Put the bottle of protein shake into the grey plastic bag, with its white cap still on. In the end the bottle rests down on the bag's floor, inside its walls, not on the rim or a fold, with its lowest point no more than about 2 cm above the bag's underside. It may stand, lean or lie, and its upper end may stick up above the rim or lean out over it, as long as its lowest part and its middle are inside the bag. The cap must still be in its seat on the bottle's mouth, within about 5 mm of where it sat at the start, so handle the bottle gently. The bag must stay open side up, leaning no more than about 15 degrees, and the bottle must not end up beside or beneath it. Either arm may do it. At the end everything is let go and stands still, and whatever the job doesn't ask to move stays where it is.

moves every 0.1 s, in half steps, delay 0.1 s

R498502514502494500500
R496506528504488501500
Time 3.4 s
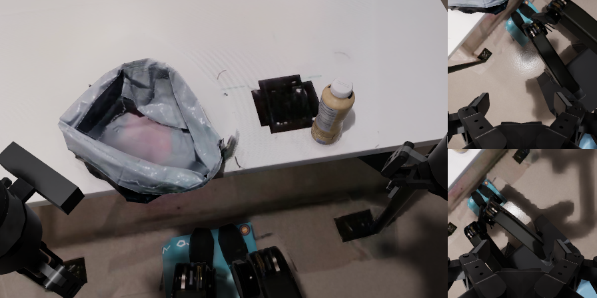C560 R569643308500600498584499446085 L445641289499600504583503444085

R489514567510472499500
R482522602514456498500
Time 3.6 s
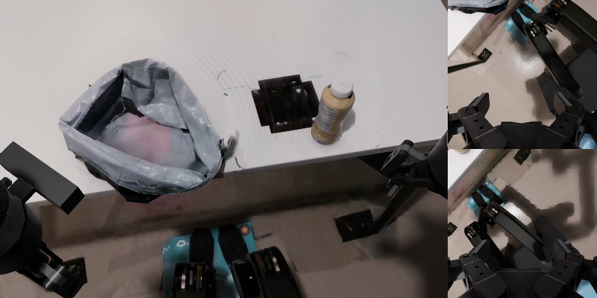C560 R569644310500600499586500449085 L445641289499600504583503444085

R474534644521438497500
R468544673525426497500
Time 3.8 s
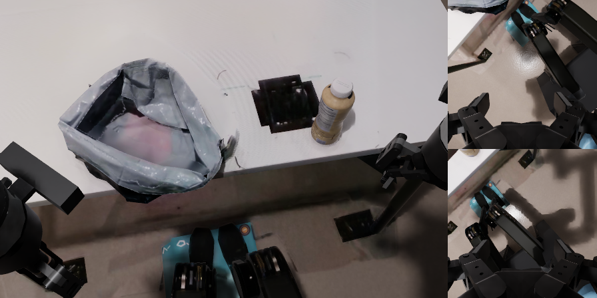C560 R568645317500600503590501457085 L445641289499600504583503444085

R465554693527416498500
R461562705529412498500
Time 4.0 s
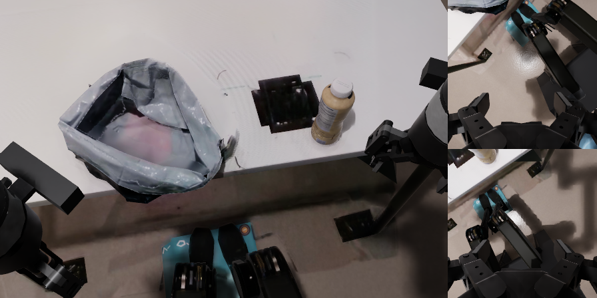C560 R566647328500600508596502473085 L445641289499600504583503444085

R461570705529410496500
R462578703529410496500
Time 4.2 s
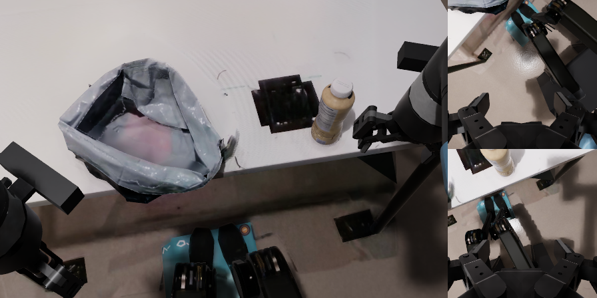C560 R564651341498599514600503491085 L445641289499600504583503444085

R465578681525420497500
R470578659521432497500
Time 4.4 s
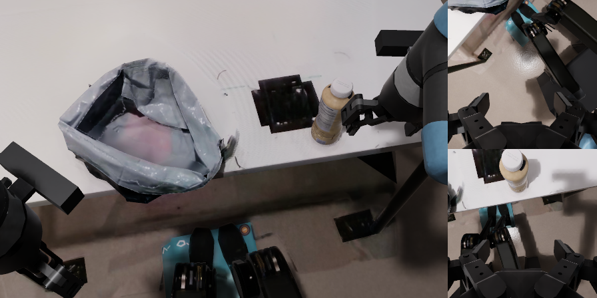C560 R562656353496598519600502510085 L445641289499600504583503444085

R475566620514452498500
R482554588510470499500
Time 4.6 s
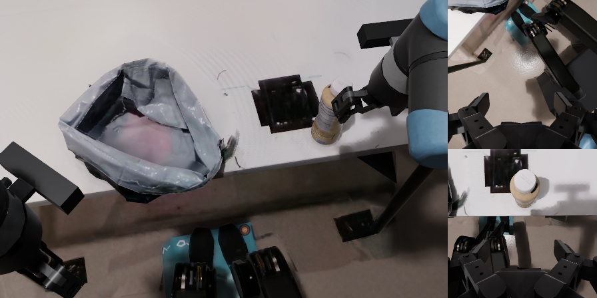C560 R560660362494597523597501523085 L445641289499600504583503444085

R488538555506484501500
R492524531502492500500
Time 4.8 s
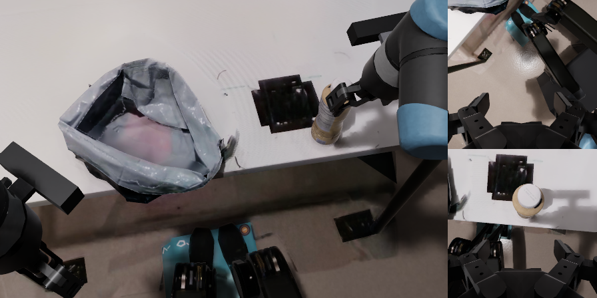C560 R559663367493597525596500528085 L445641289499600504583503444085

R496514518
R497508508
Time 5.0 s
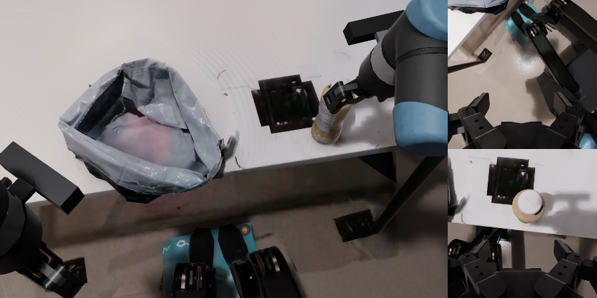C560 R559664368492597525596500530085 L445641289499600504583503444085

R497506504
R498504502
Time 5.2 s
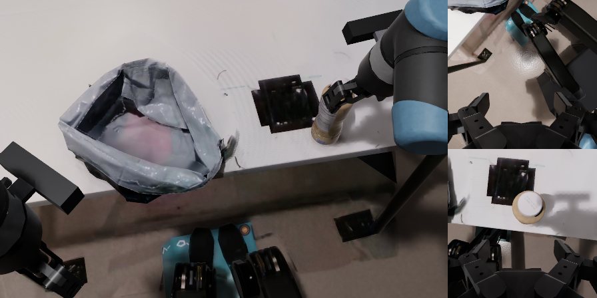C560 R559664369492597525595500530085 L445641289499600504583503444085

R498504502
hold
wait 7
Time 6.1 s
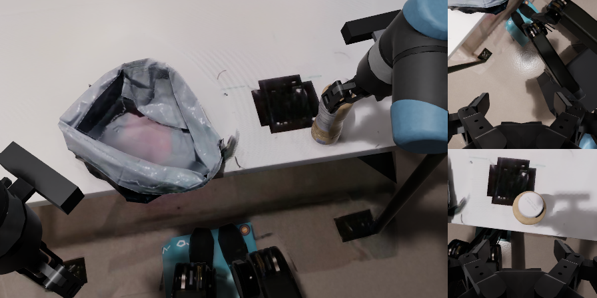C560 R559665369492597524595500530085 L445641289499600504583503444085

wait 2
R502500514
R502500529
R500516557
R499532579
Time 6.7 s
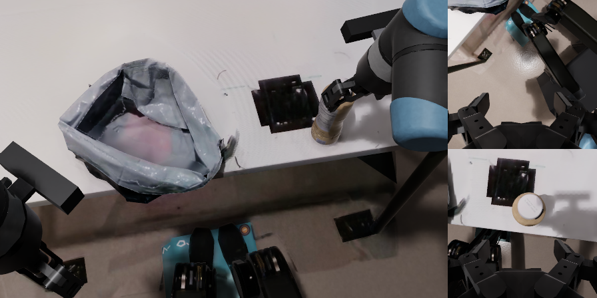C560 R559665371492597524595500530085 L445641289499600504583503444085

R497558578
R496580570
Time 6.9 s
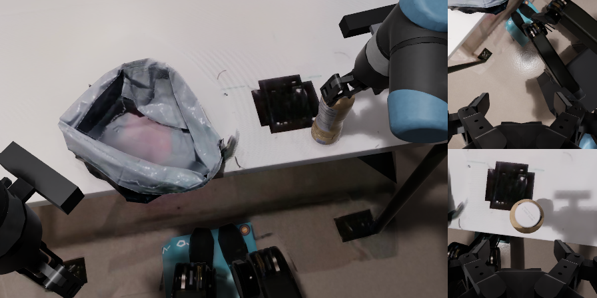C560 R559667376492597524595500530085 L445641289499600504583503444085

R495590554
R494592542
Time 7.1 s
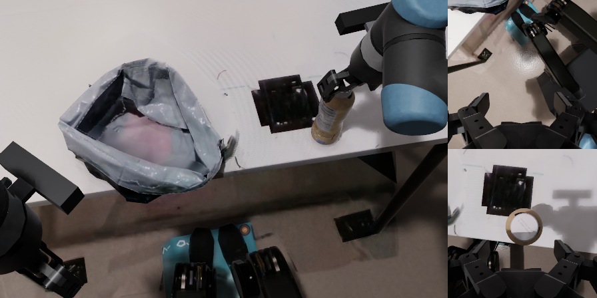C560 R558672380492597525595500530085 L445641289499600504583503444085

R494582529
R495574522
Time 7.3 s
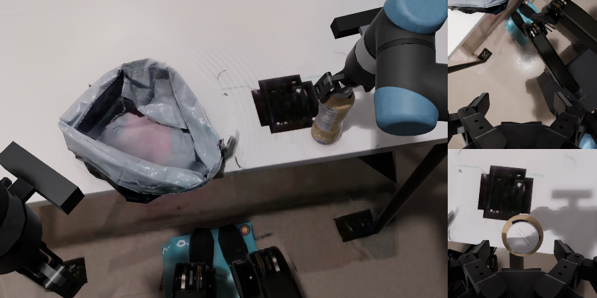C560 R558677383492597525595500530085 L445641289499600504583503444085

R496558514
R497544508
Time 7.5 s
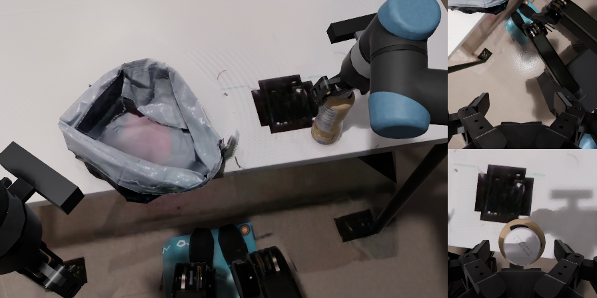C560 R558681384492597525595500530085 L445641289499600504583503444085

R497530504
R500518500
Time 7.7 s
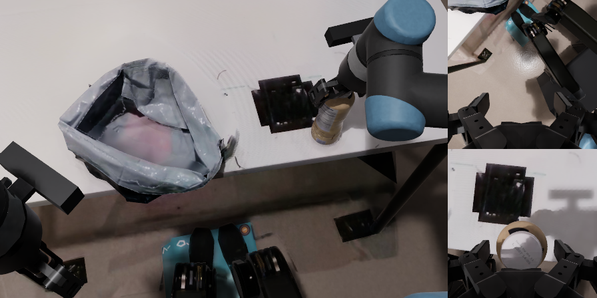C560 R557683384492597525595500530085 L445641289499600504583503444085

R500512498500500500460
R500508498500500500460
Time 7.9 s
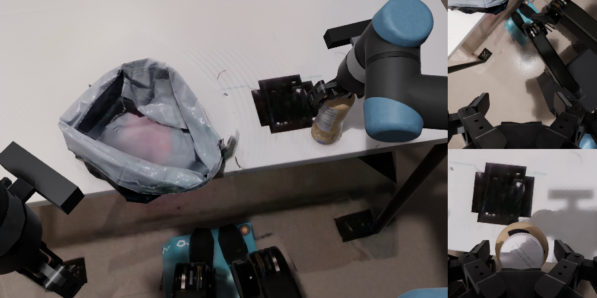C560 R557684385492597525595500530085 L445641289499600504583503444085

R500506498500500500460
R500504498
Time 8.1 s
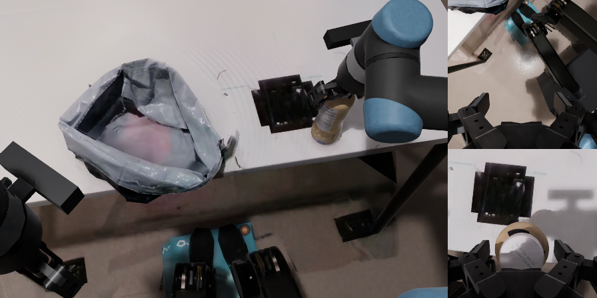C560 R557684385492596525595500530072 L445641289499600504583503444085

R500504498498500500460
R500504498498500500460
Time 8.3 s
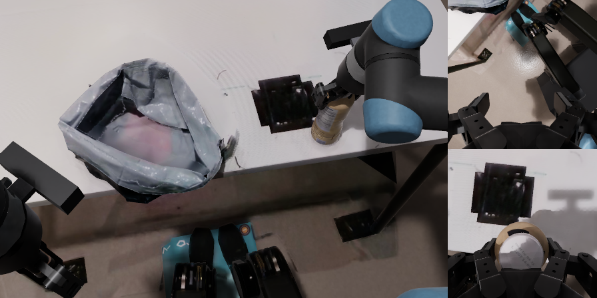C560 R557684385492596525595500530061 L445641289499600504583503444085

R500504498498500500460
R500504498498500500460
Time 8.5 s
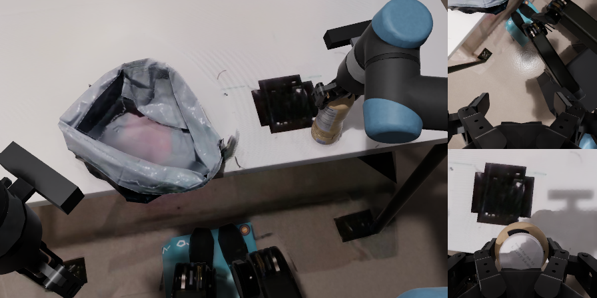C560 R557684385492596525595500530061 L445641289499600504583503444085

R501504496
R501504496
R501504496
R501504496
R500492498
R498478498
R486442496
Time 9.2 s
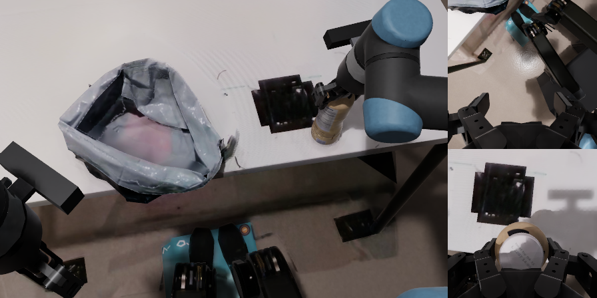C560 R557684385492597525595500530061 L445641289499600504583503444085

R474406496
R442372494
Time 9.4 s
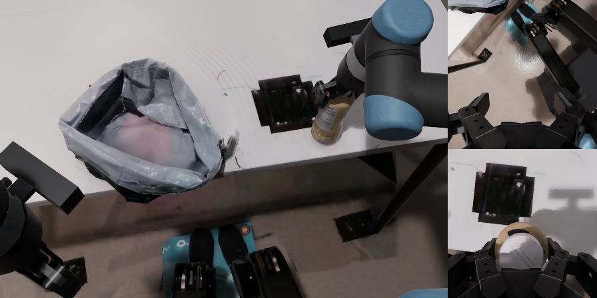C560 R556681385492597524595500531061 L445641289499600504583503444085

R414350494
R380352491
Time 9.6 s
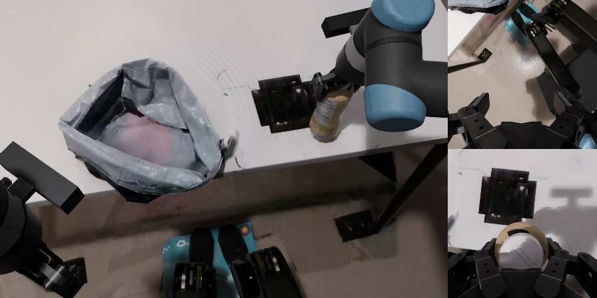C560 R553673384492597524595500531061 L445641289499600504583503444085

R354358490
R330378488
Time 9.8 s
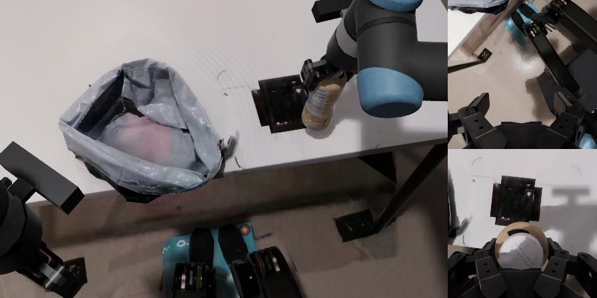C560 R545665384492597524595500531061 L445641289499600504583503444085

R314396488
R302422487
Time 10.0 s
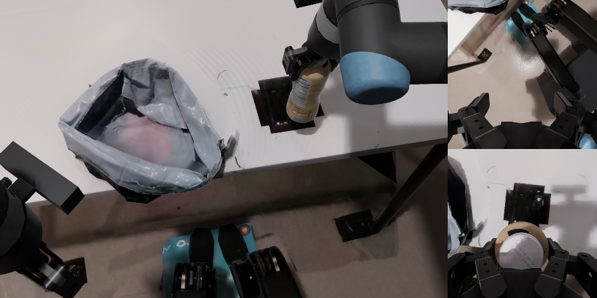C560 R535657384492597524595500531061 L445641289499600504583503444085

R294442488
R290462487
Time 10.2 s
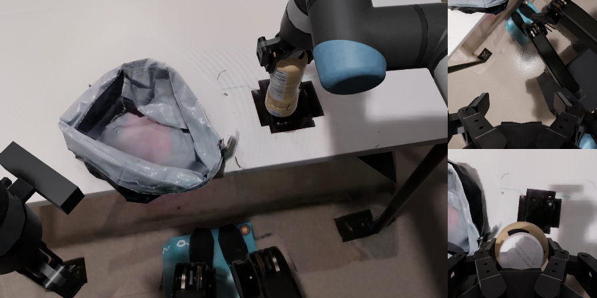C560 R523653383492597524595500531061 L445641289499600504583503444085

R286478486
R286490486
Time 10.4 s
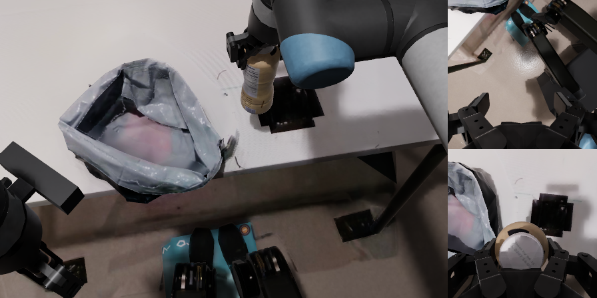C560 R510651383492597524595500531061 L445641289499600504583503444085

R284500486
R290508487
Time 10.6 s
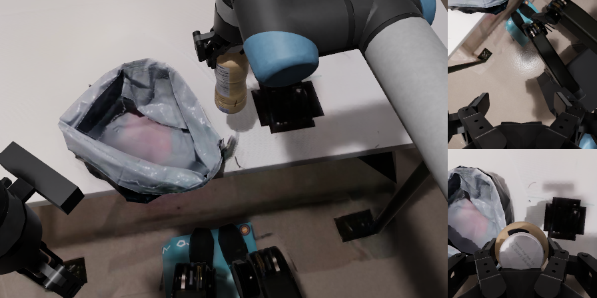C560 R497650382492597524595500531061 L445641289499600504583503444085

R296516488
R320522489
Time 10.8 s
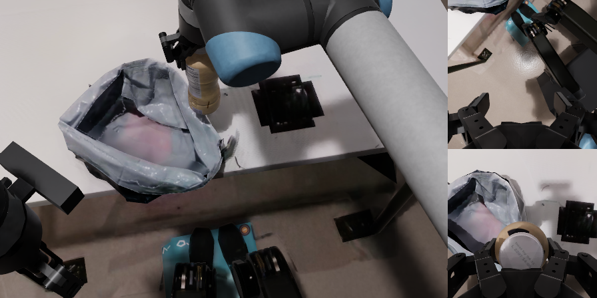C560 R484651381492597524595500531061 L445641289499600504583503444085

R344526490
R382524492
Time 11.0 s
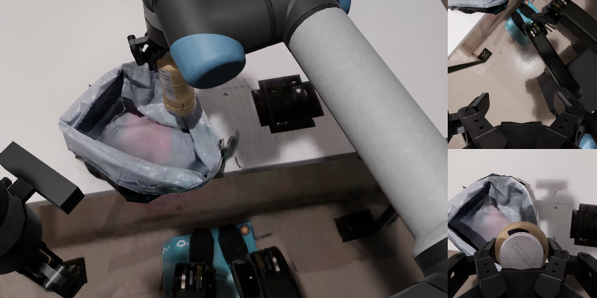C560 R474652381492597524595500531061 L445641289499600504583503444085

R412522494
R444516496
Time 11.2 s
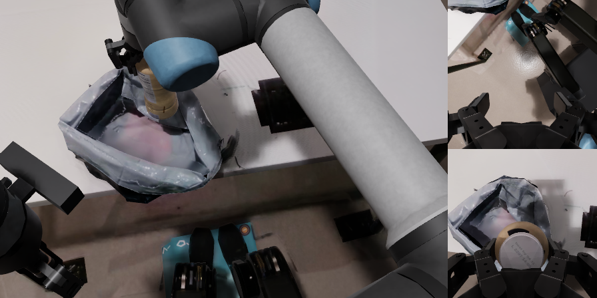C560 R467654380492597524595500531061 L445641289499600504583503444085

R468510498
R484504498
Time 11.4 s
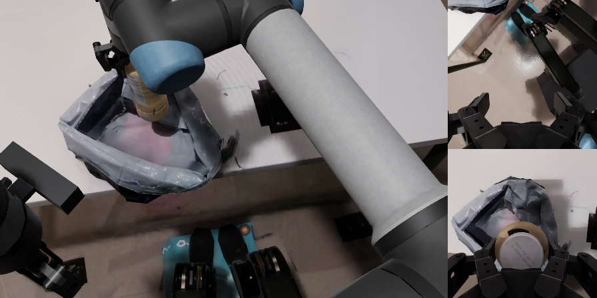C560 R464655380492597524595500531061 L445641289499600504583503444085

R492502499
hold
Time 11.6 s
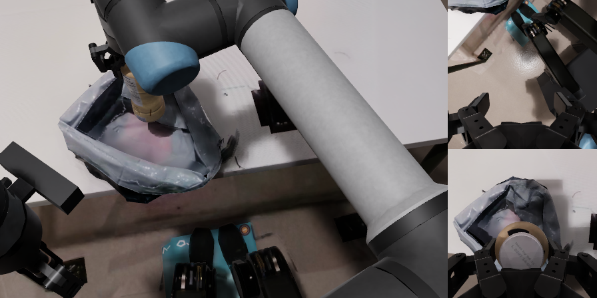C560 R463655380492597524595500531061 L445641289499600504583503444085

hold
hold
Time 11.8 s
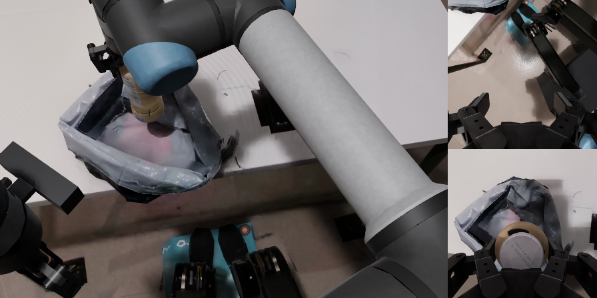C560 R462655380492597524595500531061 L445641289499600504583503444085

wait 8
R502512498
R503524496
R501556494500500502490
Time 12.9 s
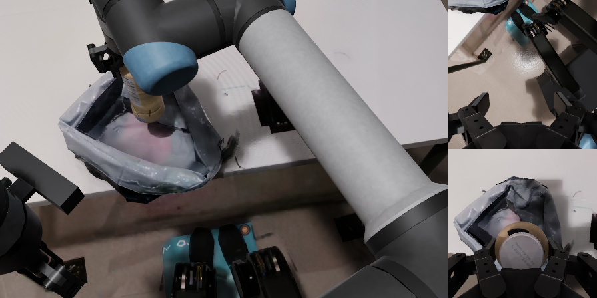C560 R463656380492597524595500530061 L445641289499600504583503444085

R501584494498500502490
R501602496
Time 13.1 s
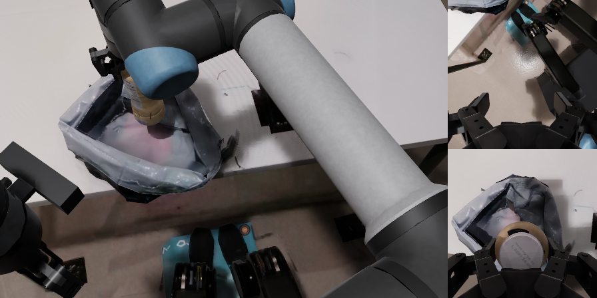C560 R463659379492597524595500530061 L445641289499600504583503444085

R499612496497500504490
R498608498
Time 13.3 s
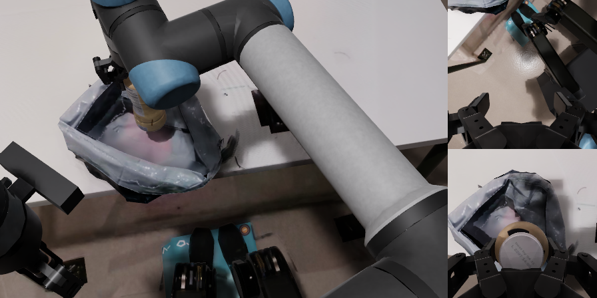C560 R463665379492597524595501530061 L445641289499600504583503444085

R498604498495500503490
R498590498
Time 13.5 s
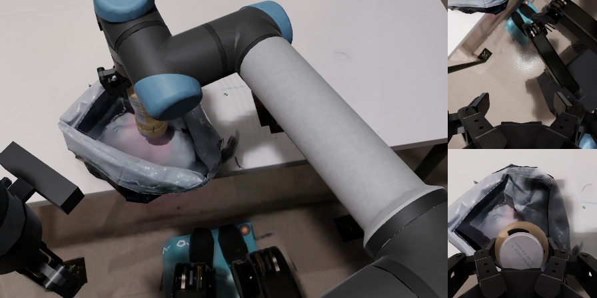C560 R463672379491597523595501530061 L445641289499600504583503444085

R498578498
R498560500
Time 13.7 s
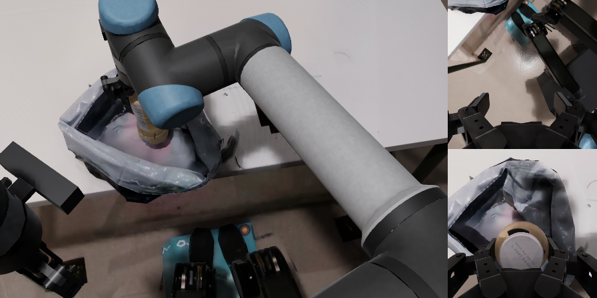C560 R463677379491597522595502530061 L445641289499600504583503444085

R498546500
R498532500
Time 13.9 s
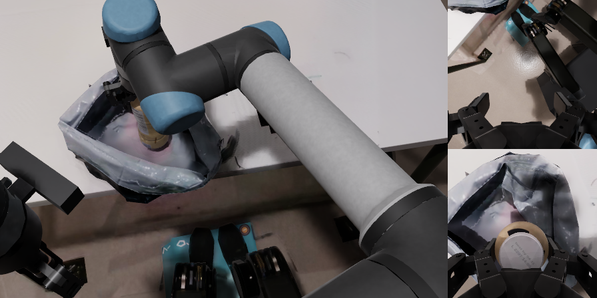C560 R463680379491597522595502530061 L445641289499600504583503444085

R498522500
R498514500
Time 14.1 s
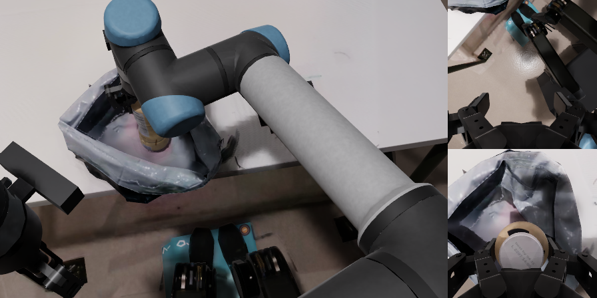C560 R463681379491597522595502530061 L445641289499600504583503444085

R498510500
R500508500
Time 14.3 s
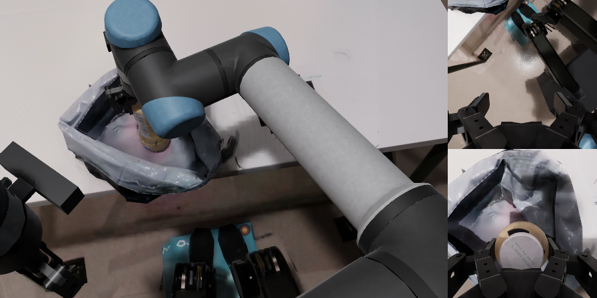C560 R463682379491597522595502530061 L445641289499600504583503444085

R500506500
R500504500
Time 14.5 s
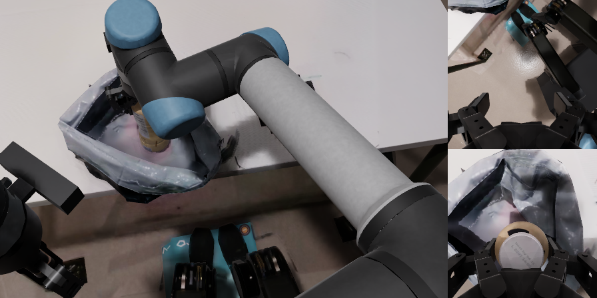C560 R463682379491597522595502530061 L445641289499600504583503444085

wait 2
R498504498500500500524
R498504498500500500524
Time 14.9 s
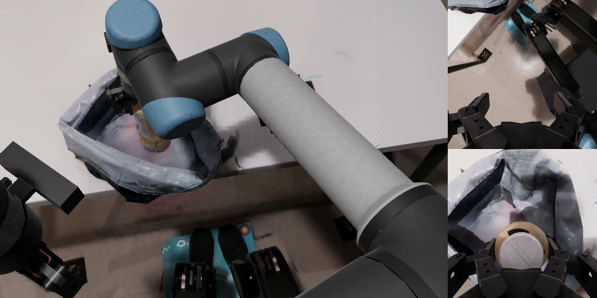C560 R463682379490597522595503530061 L445641289499600504583503444085

R498504498500500500524
R498502498500500500524
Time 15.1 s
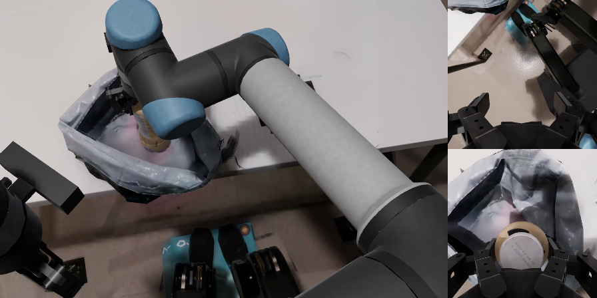C560 R463682379490597522595503530064 L445641289499600504583503444085

R501490496500500500521
R501478494500500500506
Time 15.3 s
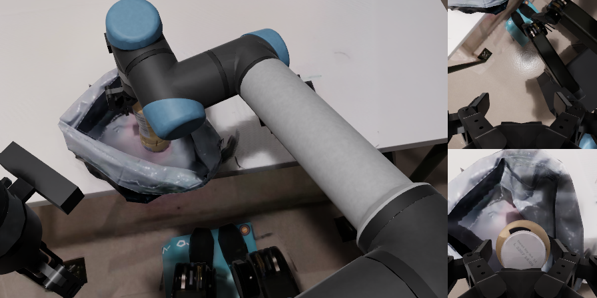C560 R463683379491597522595503530085 L445641289499600504583503444085

R504446488
R507416481
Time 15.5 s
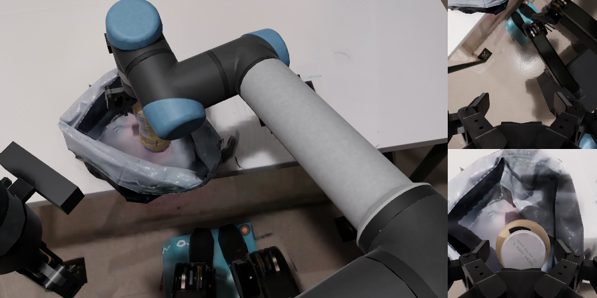C560 R463682379491597521595502530085 L445641289499600504583503444085

R512378469
R518352460
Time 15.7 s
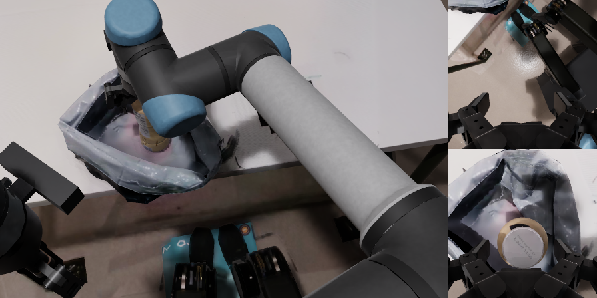C560 R463677378491597521595502530085 L445641289499600504583503444085

R527354451
R532364444
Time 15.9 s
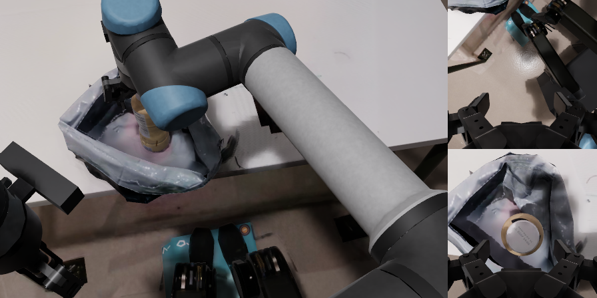C560 R465669375491597521595502530085 L445641289499600504583503444085

R531394448
R529420454
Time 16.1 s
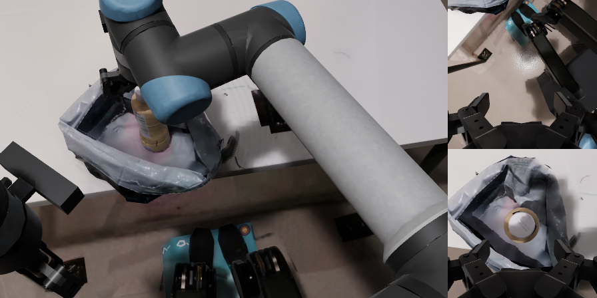C560 R466662372491597521595502530085 L445641289499600504583503444085

R521446469
R515466480
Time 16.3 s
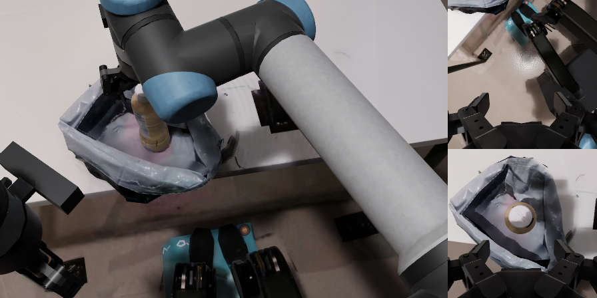C560 R468658369491597521595502530085 L445641289499600504583503444085

R510478489
R505486495
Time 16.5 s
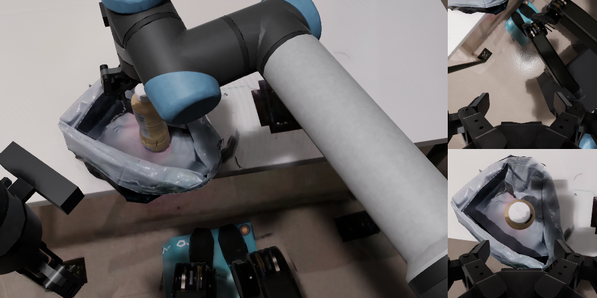C560 R469656368491597522595502530085 L445641289499600504583503444085

R505488497
R502490498
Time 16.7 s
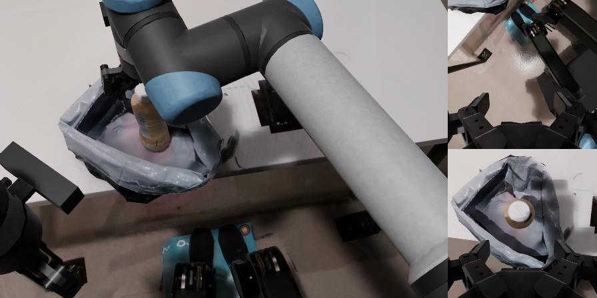C560 R469656368491597521595502530085 L445641289499600504583503444085

R502490498
R502490498
R502490498
R502490498
R502492498
R502492500
R502494500
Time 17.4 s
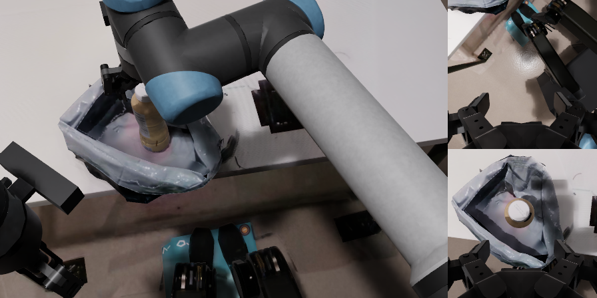C560 R469655368491597522595503530085 L445641289499600504583503444085

hold
hold
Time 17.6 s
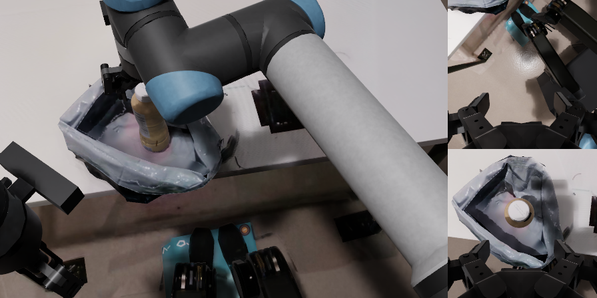C560 R469655368491597522595503530085 L445641289499600504583503444085

hold
hold
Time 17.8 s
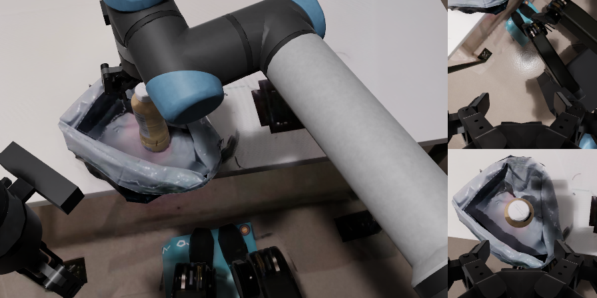C560 R469655368491597522595503530085 L445641289499600504583503444085

hold
hold
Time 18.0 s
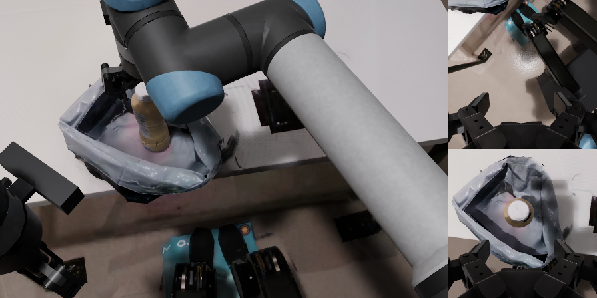C560 R469655368491597522595503530085 L445641289499600504583503444085

hold
hold
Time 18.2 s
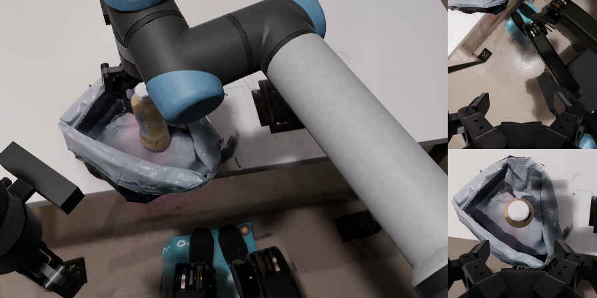C560 R469655368491597522595503530085 L445641289499600504583503444085

hold
hold
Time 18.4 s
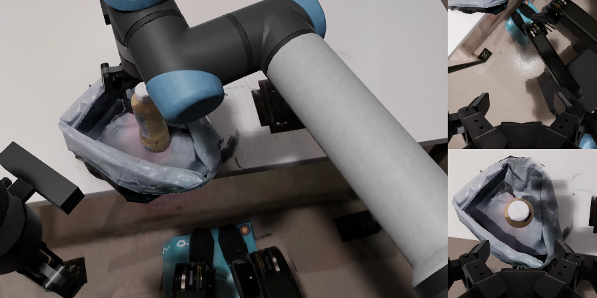C560 R469655368491597522595503530085 L445641289499600504583503444085

hold
hold
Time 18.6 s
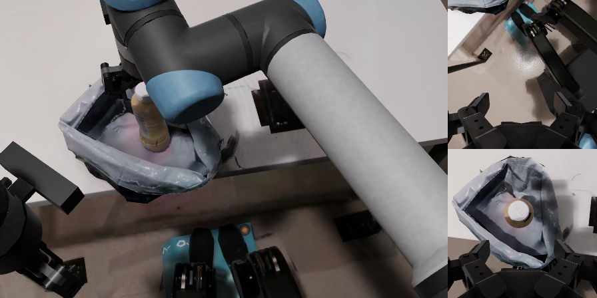C560 R469655368490597522595503530085 L445641289499600504583503444085

done
